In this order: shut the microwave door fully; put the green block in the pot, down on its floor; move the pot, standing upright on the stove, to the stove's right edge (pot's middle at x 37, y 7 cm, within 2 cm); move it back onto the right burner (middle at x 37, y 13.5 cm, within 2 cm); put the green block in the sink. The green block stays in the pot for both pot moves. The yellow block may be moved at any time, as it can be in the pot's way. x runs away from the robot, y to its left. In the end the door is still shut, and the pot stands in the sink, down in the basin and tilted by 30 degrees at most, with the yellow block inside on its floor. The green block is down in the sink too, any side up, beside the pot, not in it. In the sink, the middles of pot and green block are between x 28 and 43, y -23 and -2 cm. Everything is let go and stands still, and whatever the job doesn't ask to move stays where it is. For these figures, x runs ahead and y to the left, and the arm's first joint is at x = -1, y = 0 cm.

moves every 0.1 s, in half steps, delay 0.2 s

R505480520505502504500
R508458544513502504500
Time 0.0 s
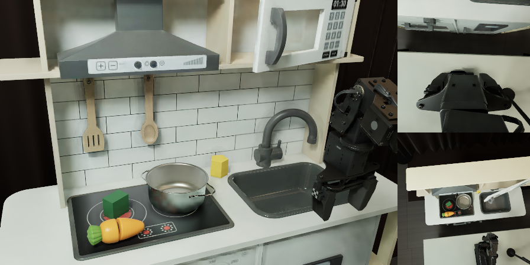C522 R552571357497600509409502458050

R516442573524506509500
R519440593530506513500
R523438605537510517500
R525438607539510518500
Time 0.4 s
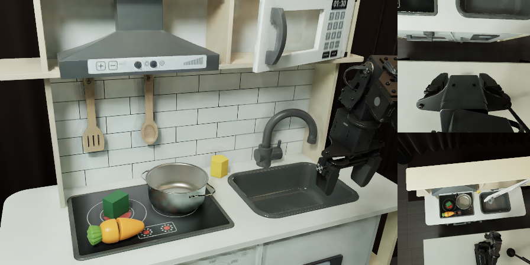C522 R554563364493598519408501460050

R529438608541512516500
R531438609544512515500
R529438608544510513500
R527438608542510512500
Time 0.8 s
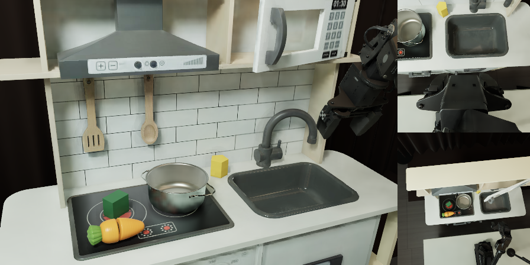C522 R557551384483588545406499467050

R514444608536506511500
R502448607533502508500
R487464594524500505500
R476478583516500503500
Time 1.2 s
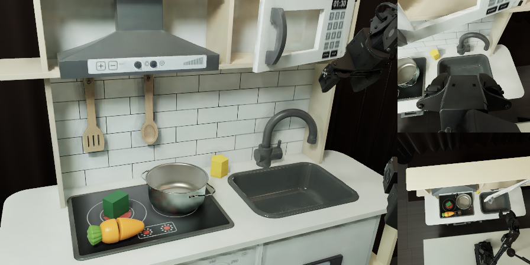C522 R561539403480570568404499473050

R461490568508498500500
R455496560505496497500
R456500558503496497500
R460500559503496497500
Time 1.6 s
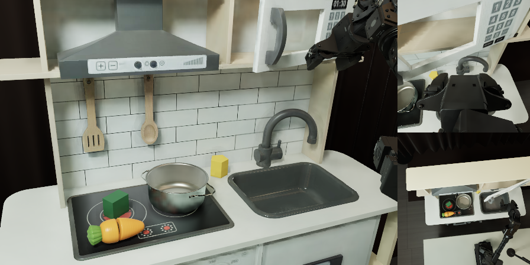C522 R556535417478563574404497474050

R466502561503496497500
R467504561
R473504550
R478506539
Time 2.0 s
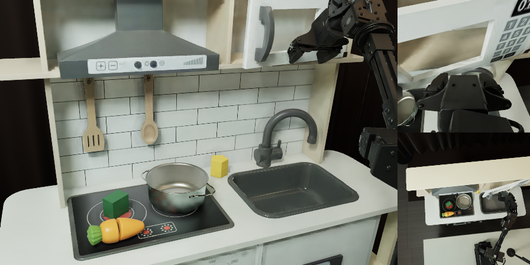C522 R551534427478562575404498473050

R486506525
R492504512
R506500495503500497500
R518498482
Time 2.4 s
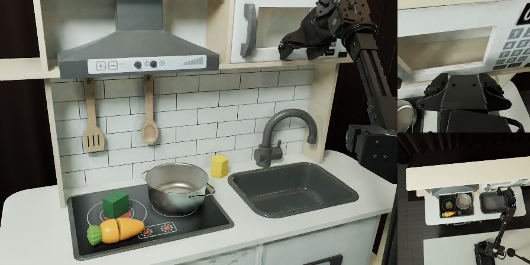C522 R548534433477561576404498473050

R515496486
R509490492
R500492500
R498494501
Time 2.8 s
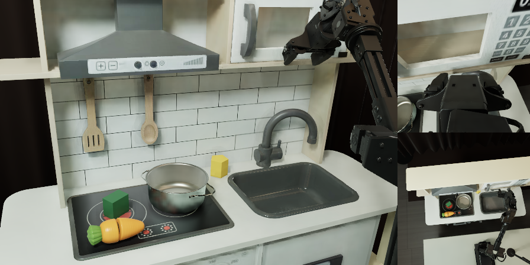C522 R550535430479563574403497475050

R497496503
R497494503
R497496503
R497496503
R497496503
R497496503
R499496504
R497496503
R497496503
R484510477
R468526451501494496500
R436532433497484495500
R409530427498478493500
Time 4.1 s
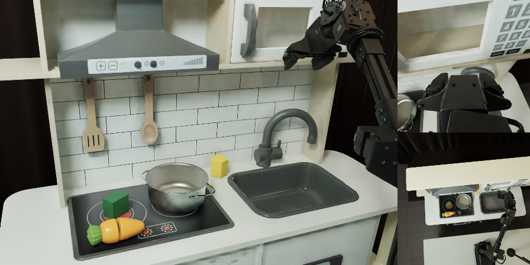C522 R550539428478565573403496475050

R389536436492474491500
R379536444490468491500
R374538453486466490500
R374540455485464487500
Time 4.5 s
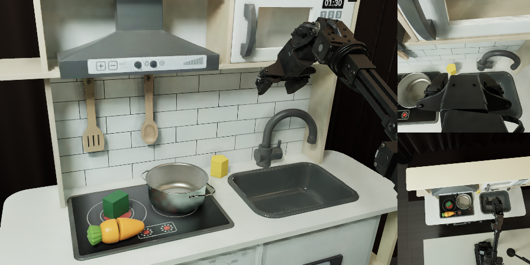C522 R534548415472571565407497464050

R371540458484462485500
R369544457478462483500
R368546459478462481500
R370548460480462477500
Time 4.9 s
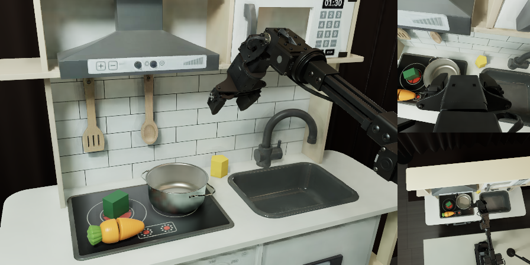C522 R512554406465579550416497445050

R373558463480464475500
R375566463482464476500
R389582467482466476500
R398592472484468477500
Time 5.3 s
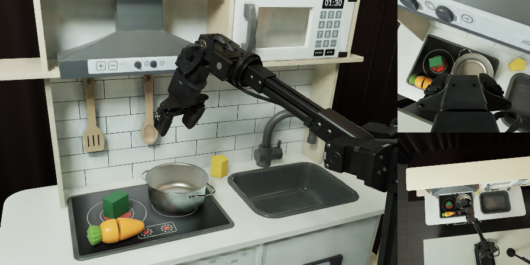C522 R490563399467590529430497429050

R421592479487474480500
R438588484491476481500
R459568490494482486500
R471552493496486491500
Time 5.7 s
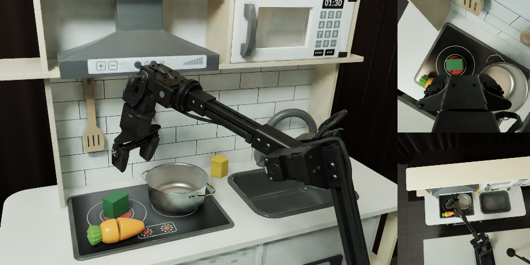C522 R474578395476596514441497419050

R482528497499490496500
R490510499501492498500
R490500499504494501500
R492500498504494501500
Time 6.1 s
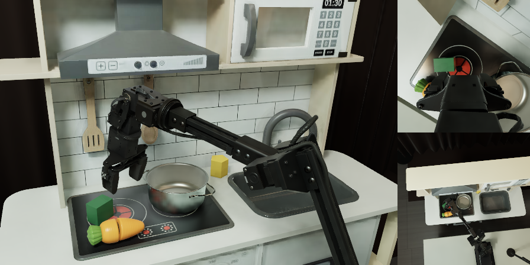C522 R470586395482598509445498416050

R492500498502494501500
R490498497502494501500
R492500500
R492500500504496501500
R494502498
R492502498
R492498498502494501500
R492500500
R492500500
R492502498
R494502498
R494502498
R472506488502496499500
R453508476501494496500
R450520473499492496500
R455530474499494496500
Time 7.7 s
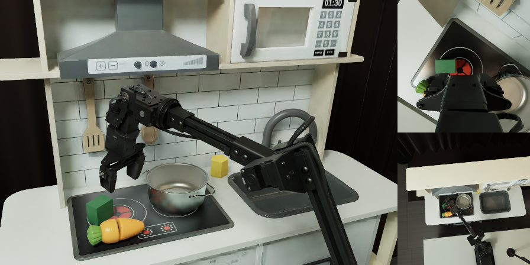C522 R468586394481598509446498416050

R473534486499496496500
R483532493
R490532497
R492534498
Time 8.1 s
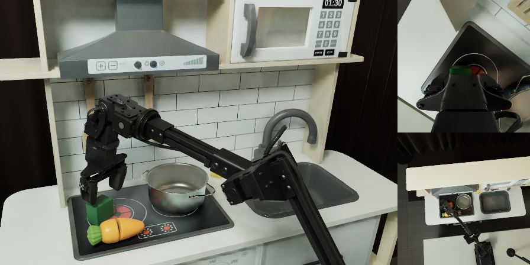C522 R462590390483598506448497415050

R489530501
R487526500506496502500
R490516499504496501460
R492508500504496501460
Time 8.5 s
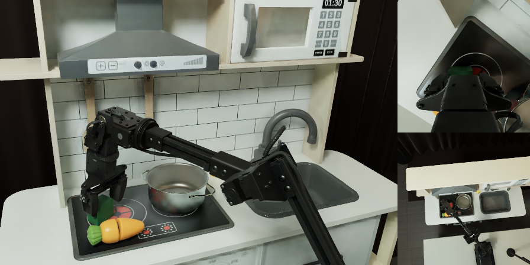C522 R462596390485599505448497415050

R492504500504496501462
R490502499504496501462
R496478501504498501462
R501454502
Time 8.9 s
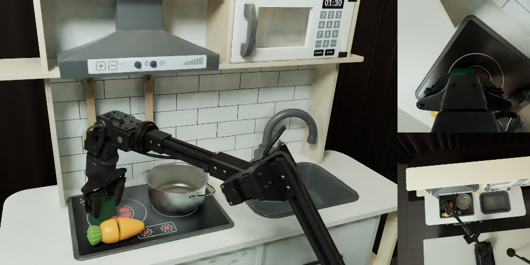C522 R462597390485599506448497415038

R507440506507500504490
R514442510508502507490
R516454509507500506490
R518456509507502506490
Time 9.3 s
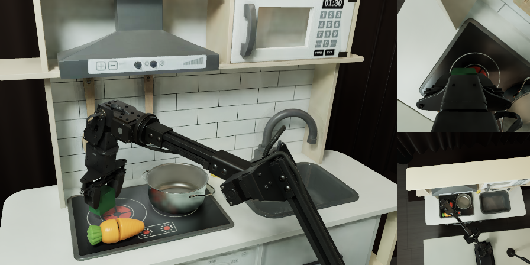C522 R463592390485599506448497415038

R511474505505500504490
R503488503
hold
hold
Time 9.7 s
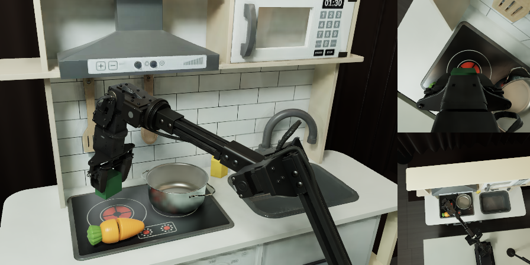C522 R465585391481598509446497416038

R497496503
R497496503
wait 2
R519482506505500504490
R539464509506502508490
R575452520507506510490
R599450531509510513490
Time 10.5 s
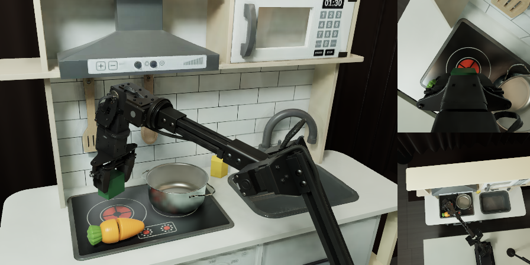C522 R468584391482598509446497416038

R603468553505512506490
R592482571502512501490
R568534566495510494490
R551574554492508493490
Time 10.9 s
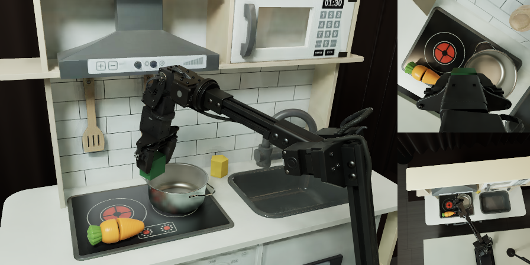C522 R486577398481597514441500419038

R528588533492506493490
R511584520493504496490
R502568509
R497552503
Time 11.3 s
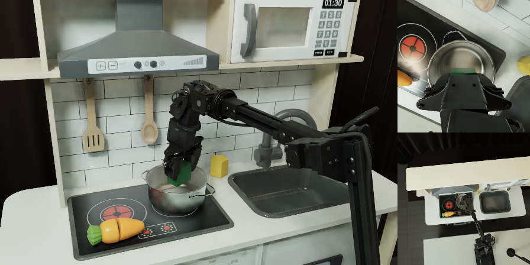C522 R496588407486598511437500423038

R496528501500498500514
R496512501499498502512
R495504503501498502511
R495504503
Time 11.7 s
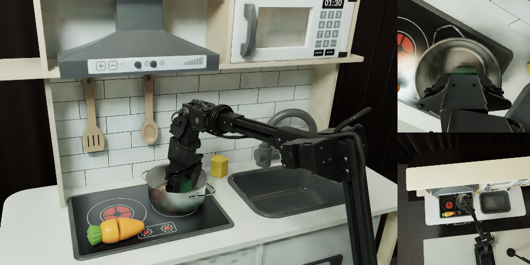C522 R496596408487599510436499423043

R496504501
R496504501
R495506503
R495506503
R496504501
R496504501
R496506501
R495504503
R496504501
R496504501
R495502503
R498466501501502504500
R502428501502504507500
R517412507506514516481
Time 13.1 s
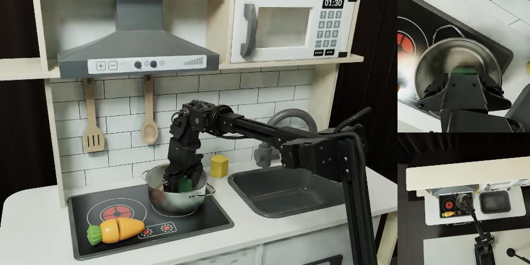C522 R496596408487599510436499423049

R530418513507524525481
R552454528498532520484
R566488538490532512494
R548540535486526504500
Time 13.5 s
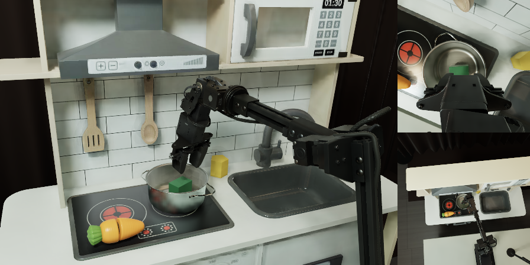C522 R499583410478597514430495429030

R523574528485520502500
R499576512489510501500
R484562504496502501500
R485530500499500502474
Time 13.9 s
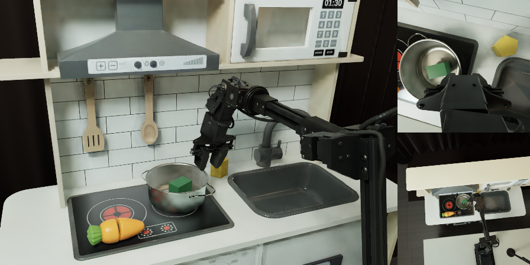C522 R508589414478597511420488442026

R490514499499498502474
R494508500500500500486
R494508500500500500494
R494510500498498499494
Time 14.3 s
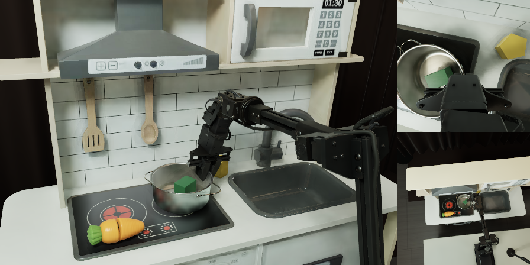C522 R507593415477597510419487443006

R496510501498498501494
R501480502
R509454505500502500494
R517452505
R525460507
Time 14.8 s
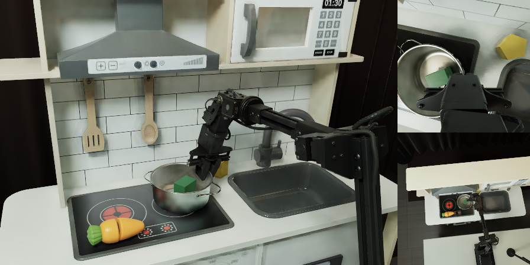C522 R507592415478597509419487443006

R517474505
R507484504
R498488501
R498490501
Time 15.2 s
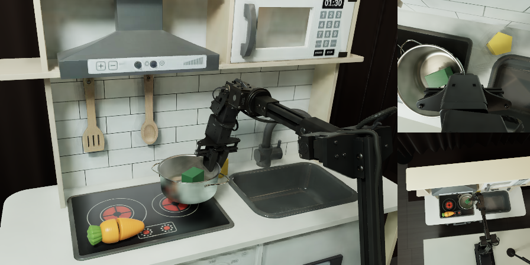C522 R510588416479597509418487445006

R498490501
R498490501
R498490501
R498490501
R498490501
R498492499
R498492499
R498492501
R498494501
R498494499
R498494499
R498494499
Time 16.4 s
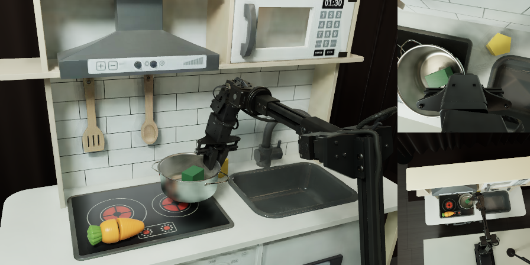C522 R510588416478597509418487445006

R498494499
R498496499
R498494499
R498494499
R498494499
R521492506
R547490512
R552516515
R542544512
R520552504
R503540503
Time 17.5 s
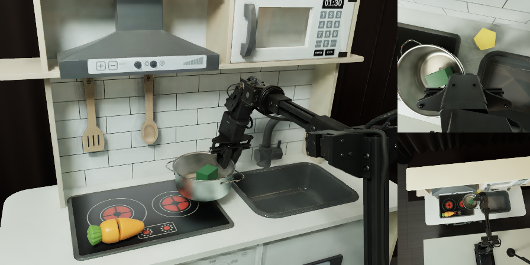C522 R518589418479597508418488444006

R497522503501500502520
R498514499499500502520
R498512501499500502516
R498510501
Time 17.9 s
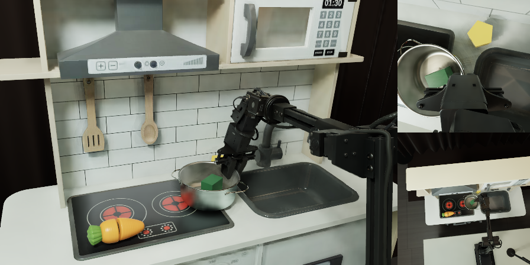C522 R520593418478597510418487444016

R498508501
R498506501
R497506503
R497508503
R498506501
R495506503
R495506503
R498506501
R498506501
R497506503
R497508503
R496506501
R498508501500500500474
R498508501500500500474
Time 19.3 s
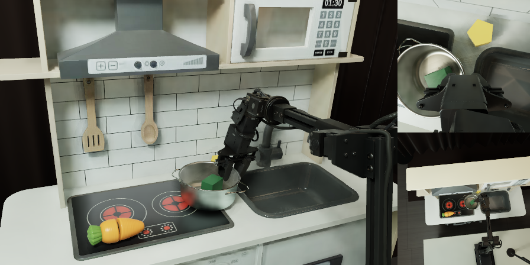C522 R520594418478597509418487444025

R495506503499500502487
R496506501499498502494
R498506501500498500494
R498508501500498500494
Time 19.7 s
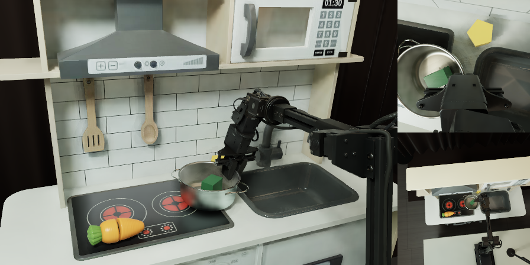C522 R520594418478597509418487444006

R484474497
R473442492499496502494
R444448484
R418468474504498501494
R419510470502494501494
R431544473498492499494
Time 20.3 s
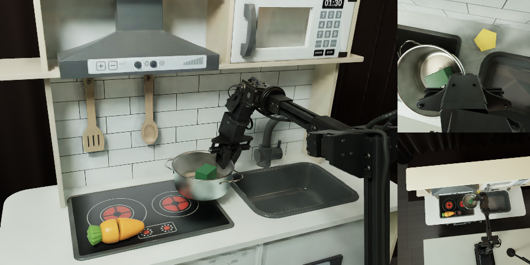C522 R515587417476597510418486445006

R463554485
R480552496
R492530500502500499520
R496514501502502501520
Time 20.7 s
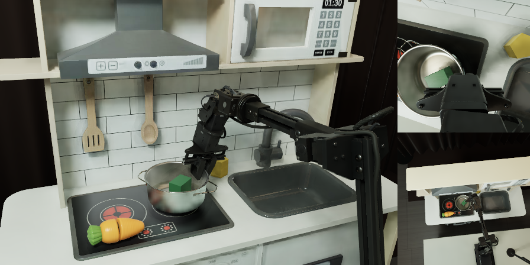C522 R504592412476597507420485442006

R496508499500500500516
R496508501
R496506501
R496506501
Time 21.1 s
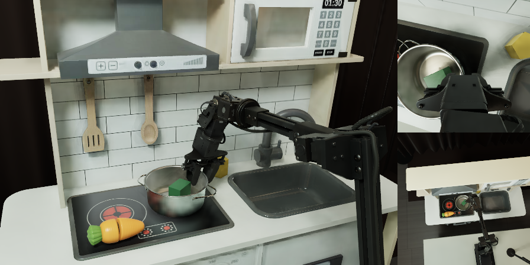C522 R504594412476597508420485442025

R496504501
R496506501
R496506501
R496506499
R496506501
R496504501
R496504501
R496506499
R496506499
R496506501
R499470498502498501506
R500432492504494499506
R483428480509476496522
R467438470514460496519
R452480463506454487511
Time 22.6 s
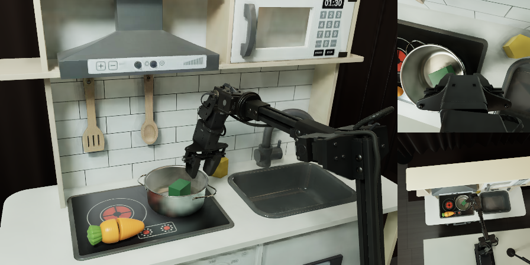C522 R504588412477597509421486440034

R446510463500454479500
R461540476496462478500
R475562486494470477500
R490558493494482484500
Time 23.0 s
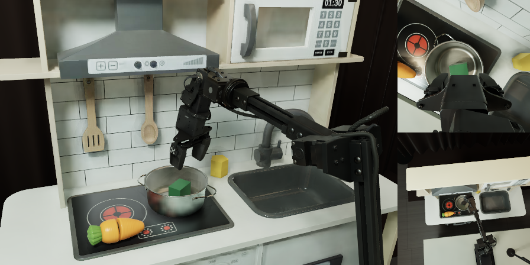C522 R497582407482598508440495420049

R493546496496492491500
R495540496499496496500
R494540498
R494540500
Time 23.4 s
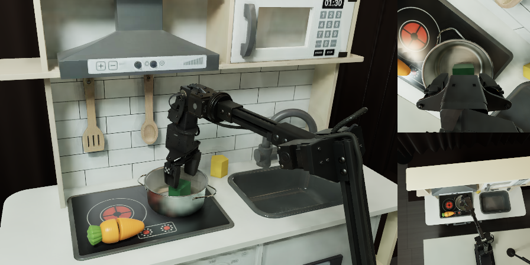C522 R496590405491600503448498415049

R494538498
R494526498501496498460
R496516501500496500460
R494512500500496500461
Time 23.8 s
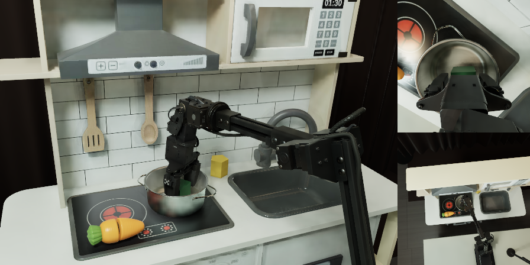C522 R496595405491600503448498415044

R494510498500498500462
R501476502502500501462
R508446507501502502490
R510426509509500513490
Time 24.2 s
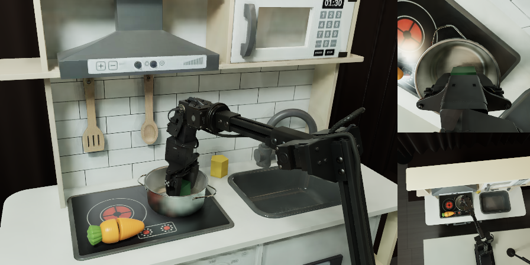C522 R496595405491600503449498414039

R512426508513498520490
R517434507512498522490
R515444506512498522490
R511470505509500513490
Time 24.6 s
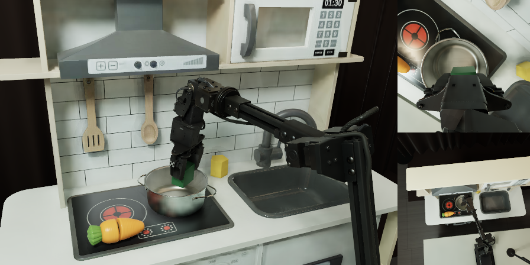C522 R498584406485599508450499414039

R504490501
hold
R496502501
R496502501
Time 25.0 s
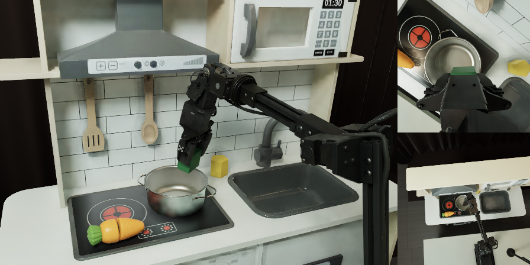C522 R500578407479597511450499414039

R495502503
R495500503
R496502501
R496502501
R495502503
R496502501
R496502501
R496502501
R517486507507498512490
R536472511512498522490
R578492517516500530490
R606522523520498533490
R622540540511502520490
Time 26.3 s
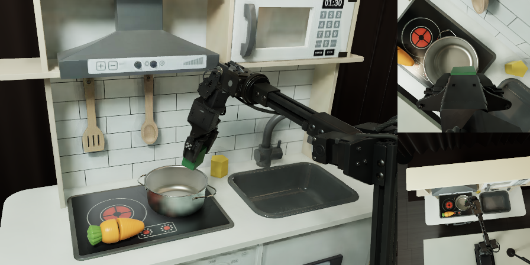C522 R504577407468594515454498411039

R622540559502506507490
R606554573491504487490
R594570578482502470490
R564600560477496458490
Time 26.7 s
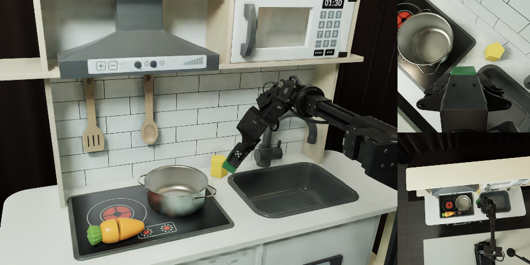C522 R524582415457588521457500410038

R541620539474492453490
R518618516477494464490
R502604507483496474490
R496580501489496486490
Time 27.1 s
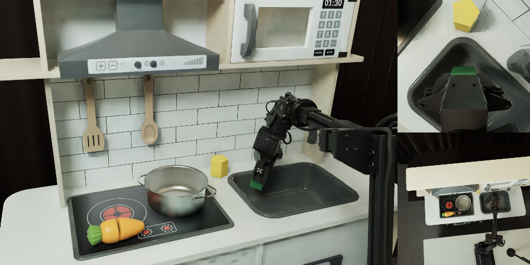C522 R538600426482598509458501409038

R494562500497498495490
R496536499499500498514
R496516499498498499512
R496510499498498499511
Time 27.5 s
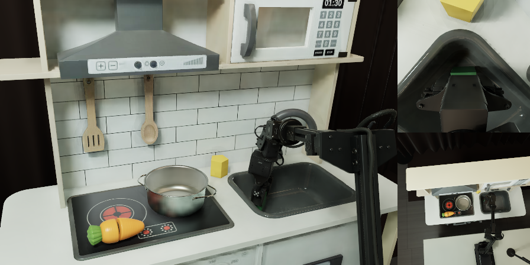C522 R538612427490599503459498409039

R496508499
R496508499
R496508499
R496508499
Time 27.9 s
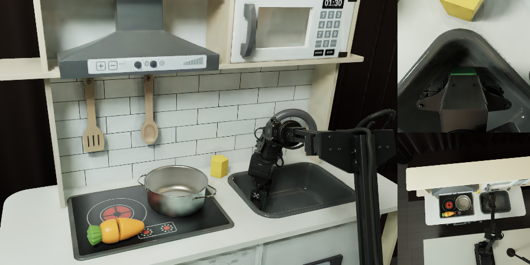C522 R538613426490600502459498409049

R496508499
R496508499
R496506499
R496504499
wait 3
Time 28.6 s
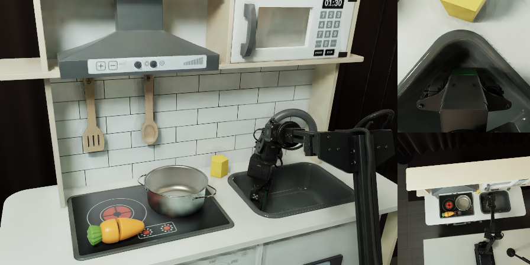C522 R538613426490600502460498409049

R506466502502504501500
R514428502501508502500
R507394504509524513500
R498372506517538522500
R478392504516538523500
R455420504517530522500
R438448507515528519500
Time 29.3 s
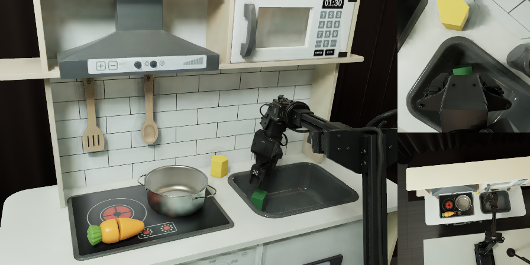C522 R537597427484598510445499417049

R426456510517530520500
R438462511516522515500
R456464508513514512500
R476474505508508507500
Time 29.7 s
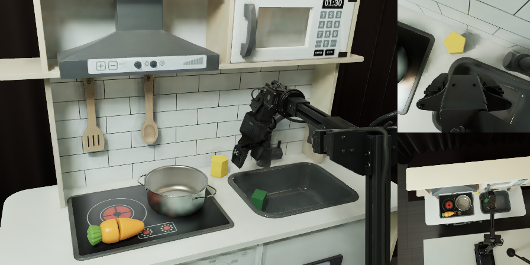C522 R528589428477595521428498431049

R491482502505502504500
R498488501
R499488502
R499486502
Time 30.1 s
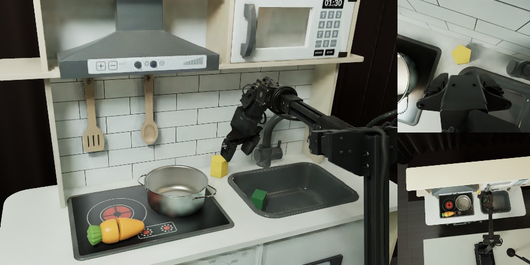C522 R523587429475593526425498434049

R499488502
R499488502
R500490500
R500488500
R499488502
R499488502
R500490500
R500490500
R500490500
R500490500
R499490502
R481504515508512507500
R462518529516524511500
R459528527514522510500
R465536519510516507500
R480536513505510504500
R490532507
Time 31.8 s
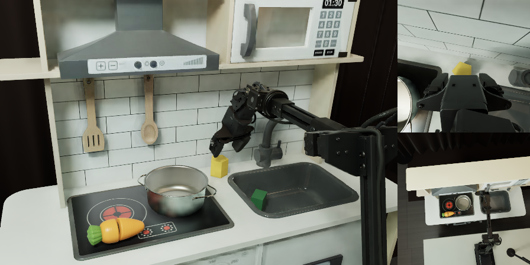C522 R517588435473587540416498446049

R494528507
R496530505
R496530505
R496530505
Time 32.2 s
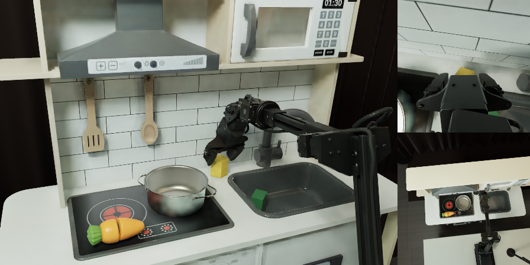C522 R515594437473587542415498448049

R499518504500502500460
R500508500500502500460
R500500500500502500463
R500498500500500500463
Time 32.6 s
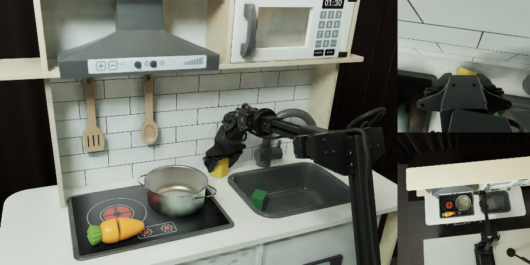C522 R514599438473587542414499448037

R500476494500500500463
R501450490
R499440483
R493438475
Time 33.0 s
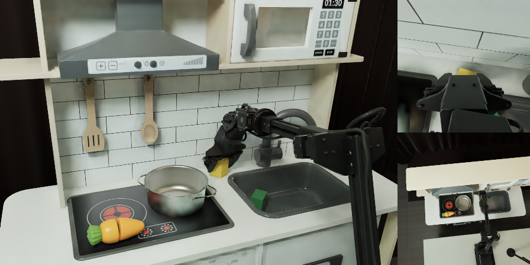C522 R514598437474587542414499449037

R491446474
R489456474501502502490
R494472484
R498484491
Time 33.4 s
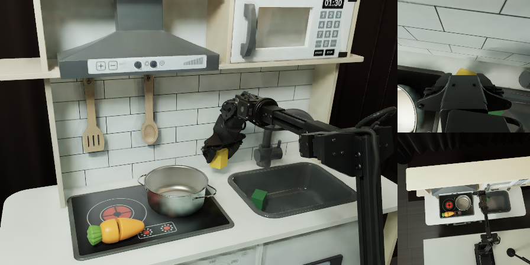C522 R513590434474587542414498449037

R501490496
R503492497
R503494497
R503492497
R503494497
R503494497
R503492497
R503490497
R503492497
R503492497
R503494497
R497472482
R493450467
R469440437498500499490
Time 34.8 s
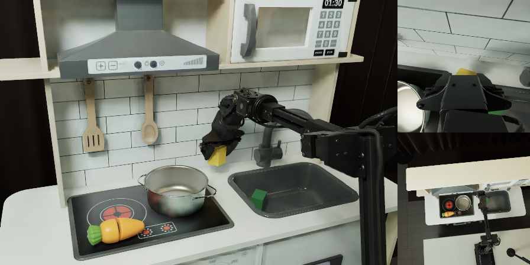C522 R512588432473587542414498449037

R448440414
R429456402497498497490
R422476398492496493490
R433520416488496492490
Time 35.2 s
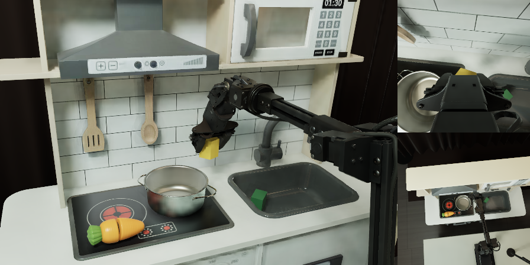C522 R506580421475587541412498452037

R446556434488496492490
R469572462490498493490
R485572481493500496490
R492558493
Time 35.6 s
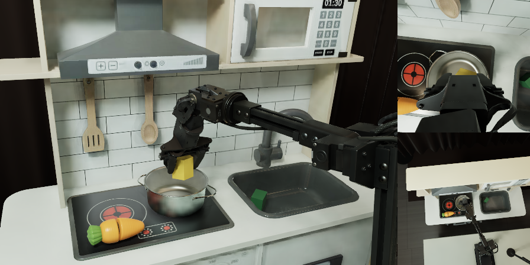C522 R495585406479592533413498451037

R498544499
R499520502501500498514
R502506501501500498513
R500498500502500501512
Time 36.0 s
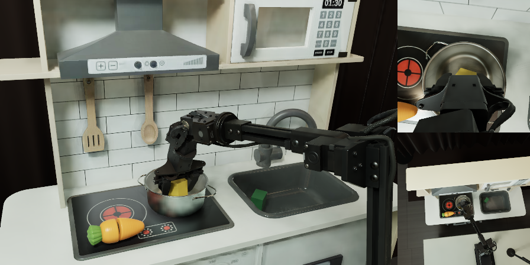C522 R493595405481593531413498451037

hold
hold
hold
hold
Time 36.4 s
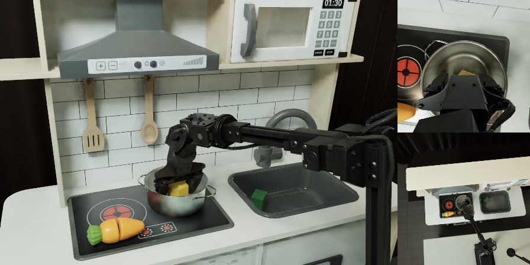C522 R493596404481593531413499451049

R501460496
R502424492499502498500
R494408486495502490481
R487406480494504486481
R456464466491504481484
R426516455490502478494
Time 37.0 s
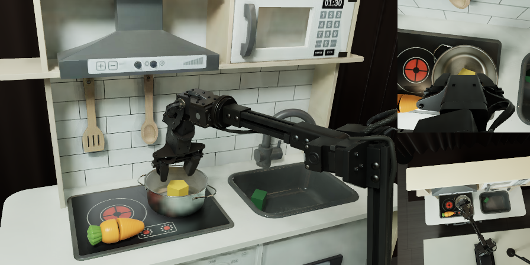C522 R493583403485594530412501452037

R437568465489498480500
R461588482492496485500
R491570504495502490500
R506554516497504495500
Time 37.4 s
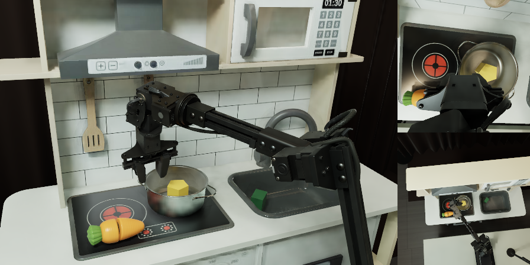C522 R482585396497597525412509453026

R508528515499504498474
R508512509498502499474
R505504506500502500486
R503502503500502500494
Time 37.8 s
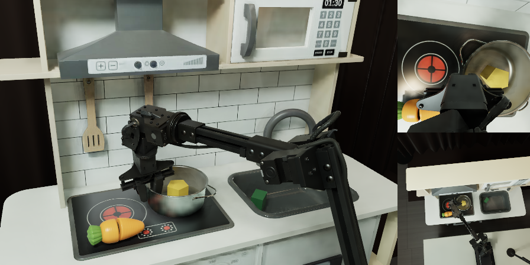C522 R482594397500597523412511454010

R505502506500502500494
R505502506500500500494
R513476506
R522450509
R533452514498504499494
R541460518
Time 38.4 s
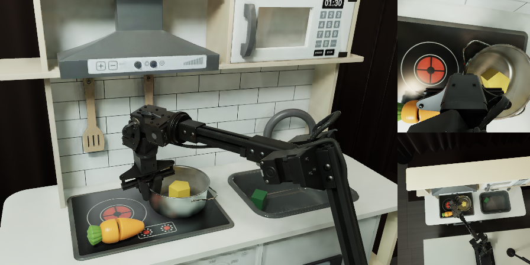C522 R482594398500597523412511454007

R528474512
R517482505
R508490500
R507490498
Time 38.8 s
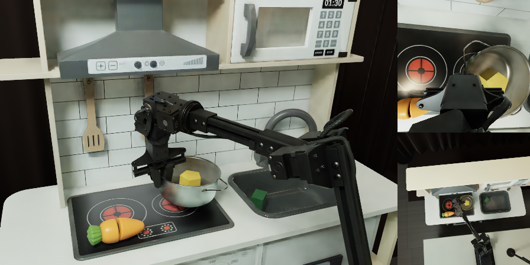C522 R487589401501597524411511456006

R507490498
R507490498
R507490498
R506490500
R504494499
R504496499
R504496501
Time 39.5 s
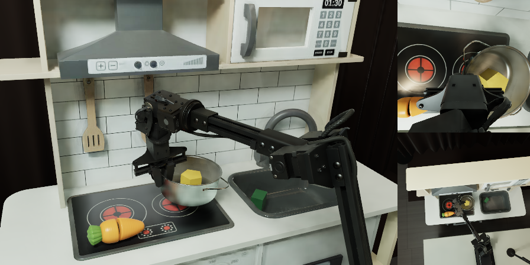C522 R487588401501597524411512456006

R504494501
R504494499
R506496500
R504494501
R504494501
R504494499
R504494499
R530490511500502500494
R555486518
R584482533501506502494
R599484539501510502494
R604488543501510504494
R604490545503510505494
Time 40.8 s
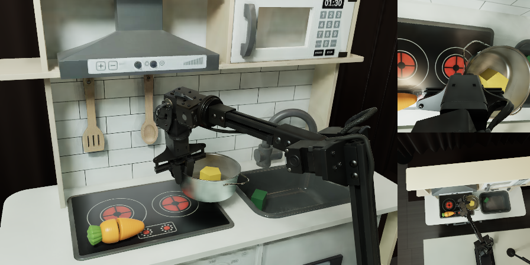C522 R499587403505597522411514456006

R604492545503510505494
R604494543503512503494
R604500543503512503494
R604508543503510503494
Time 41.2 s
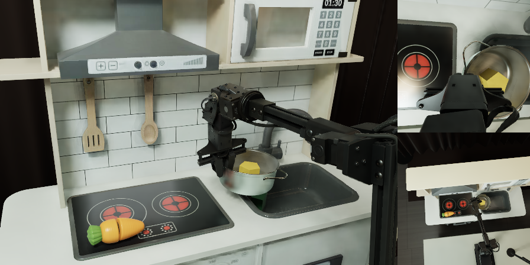C522 R518587411505598521409513460006

R602524542503510503494
R601536540501512502494
R588554534501510502494
R575570530501508502494
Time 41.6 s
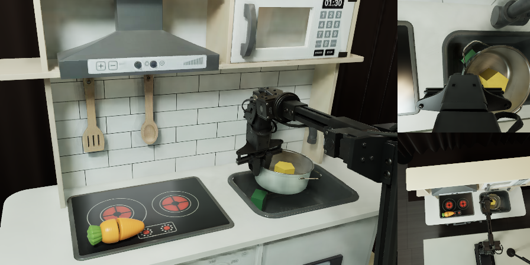C522 R537591418505597522408513464006

R551578519499508502494
R530578511498506501494
R513562506
R507548504
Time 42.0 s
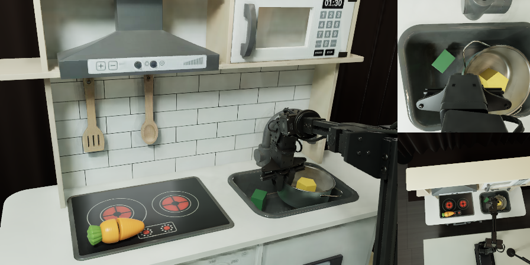C522 R549604423505597523406512468006

R506528502499502502520
R506514500499504502520
R506508500499504502516
R503504503
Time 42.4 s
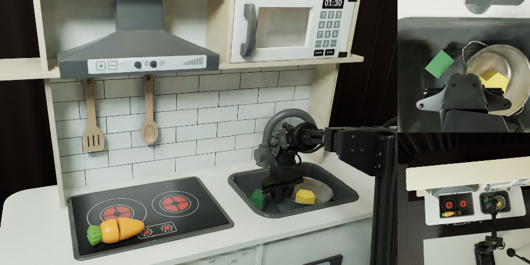C522 R549610423505597523407513466016

R501504502
R502506501
R502506501
R502504501
R502504501
R501504502
R502504501
R502504501
R501504502
R502506501
R502504501
R499470498
R495434494499500502500
R493412469499498502524
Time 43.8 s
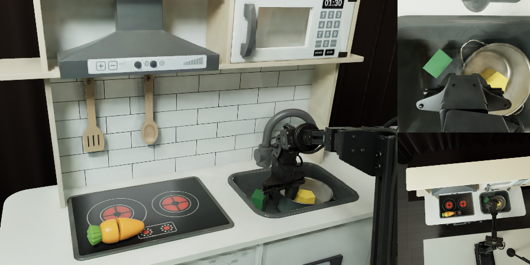C522 R550610423505597523407513466025

R487398446504498501524
R487416432503500503514
R486432425
R491452437
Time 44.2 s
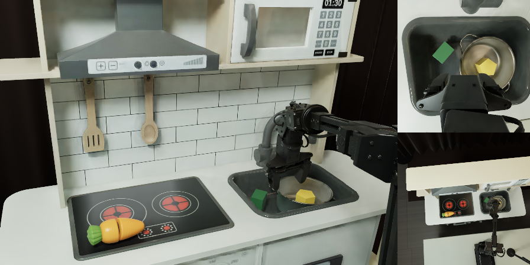C522 R549595417505597524407513467048

R492460450
R493480473
R495492488
R497500495
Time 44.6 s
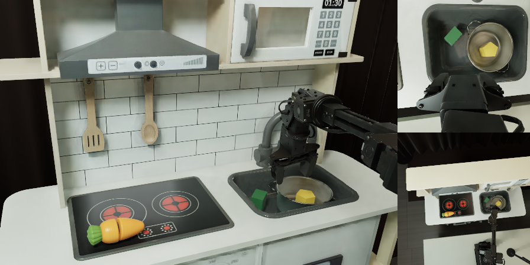C522 R548586407504597525407513466049

R497502495
R497502495
R497502495
R497500495
R497502495
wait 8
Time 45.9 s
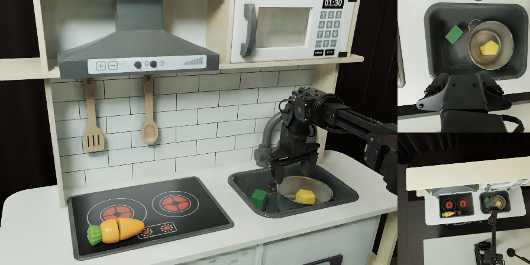C522 R548586406504597525407512466049

hold
hold
hold
hold
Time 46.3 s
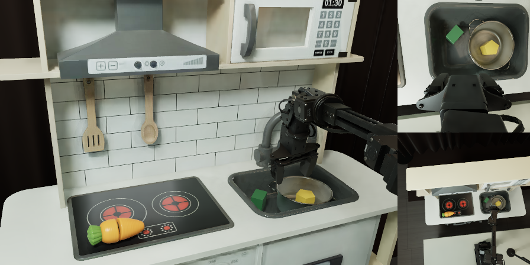C522 R548586406504597525407512466049

hold
hold
hold
hold
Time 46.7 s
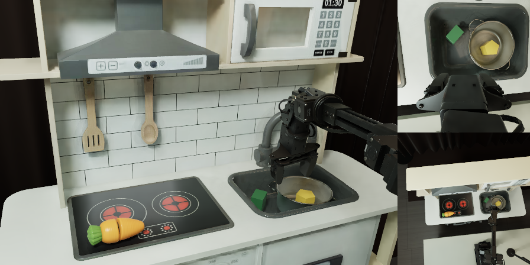C522 R548586406504597524407512466049

done
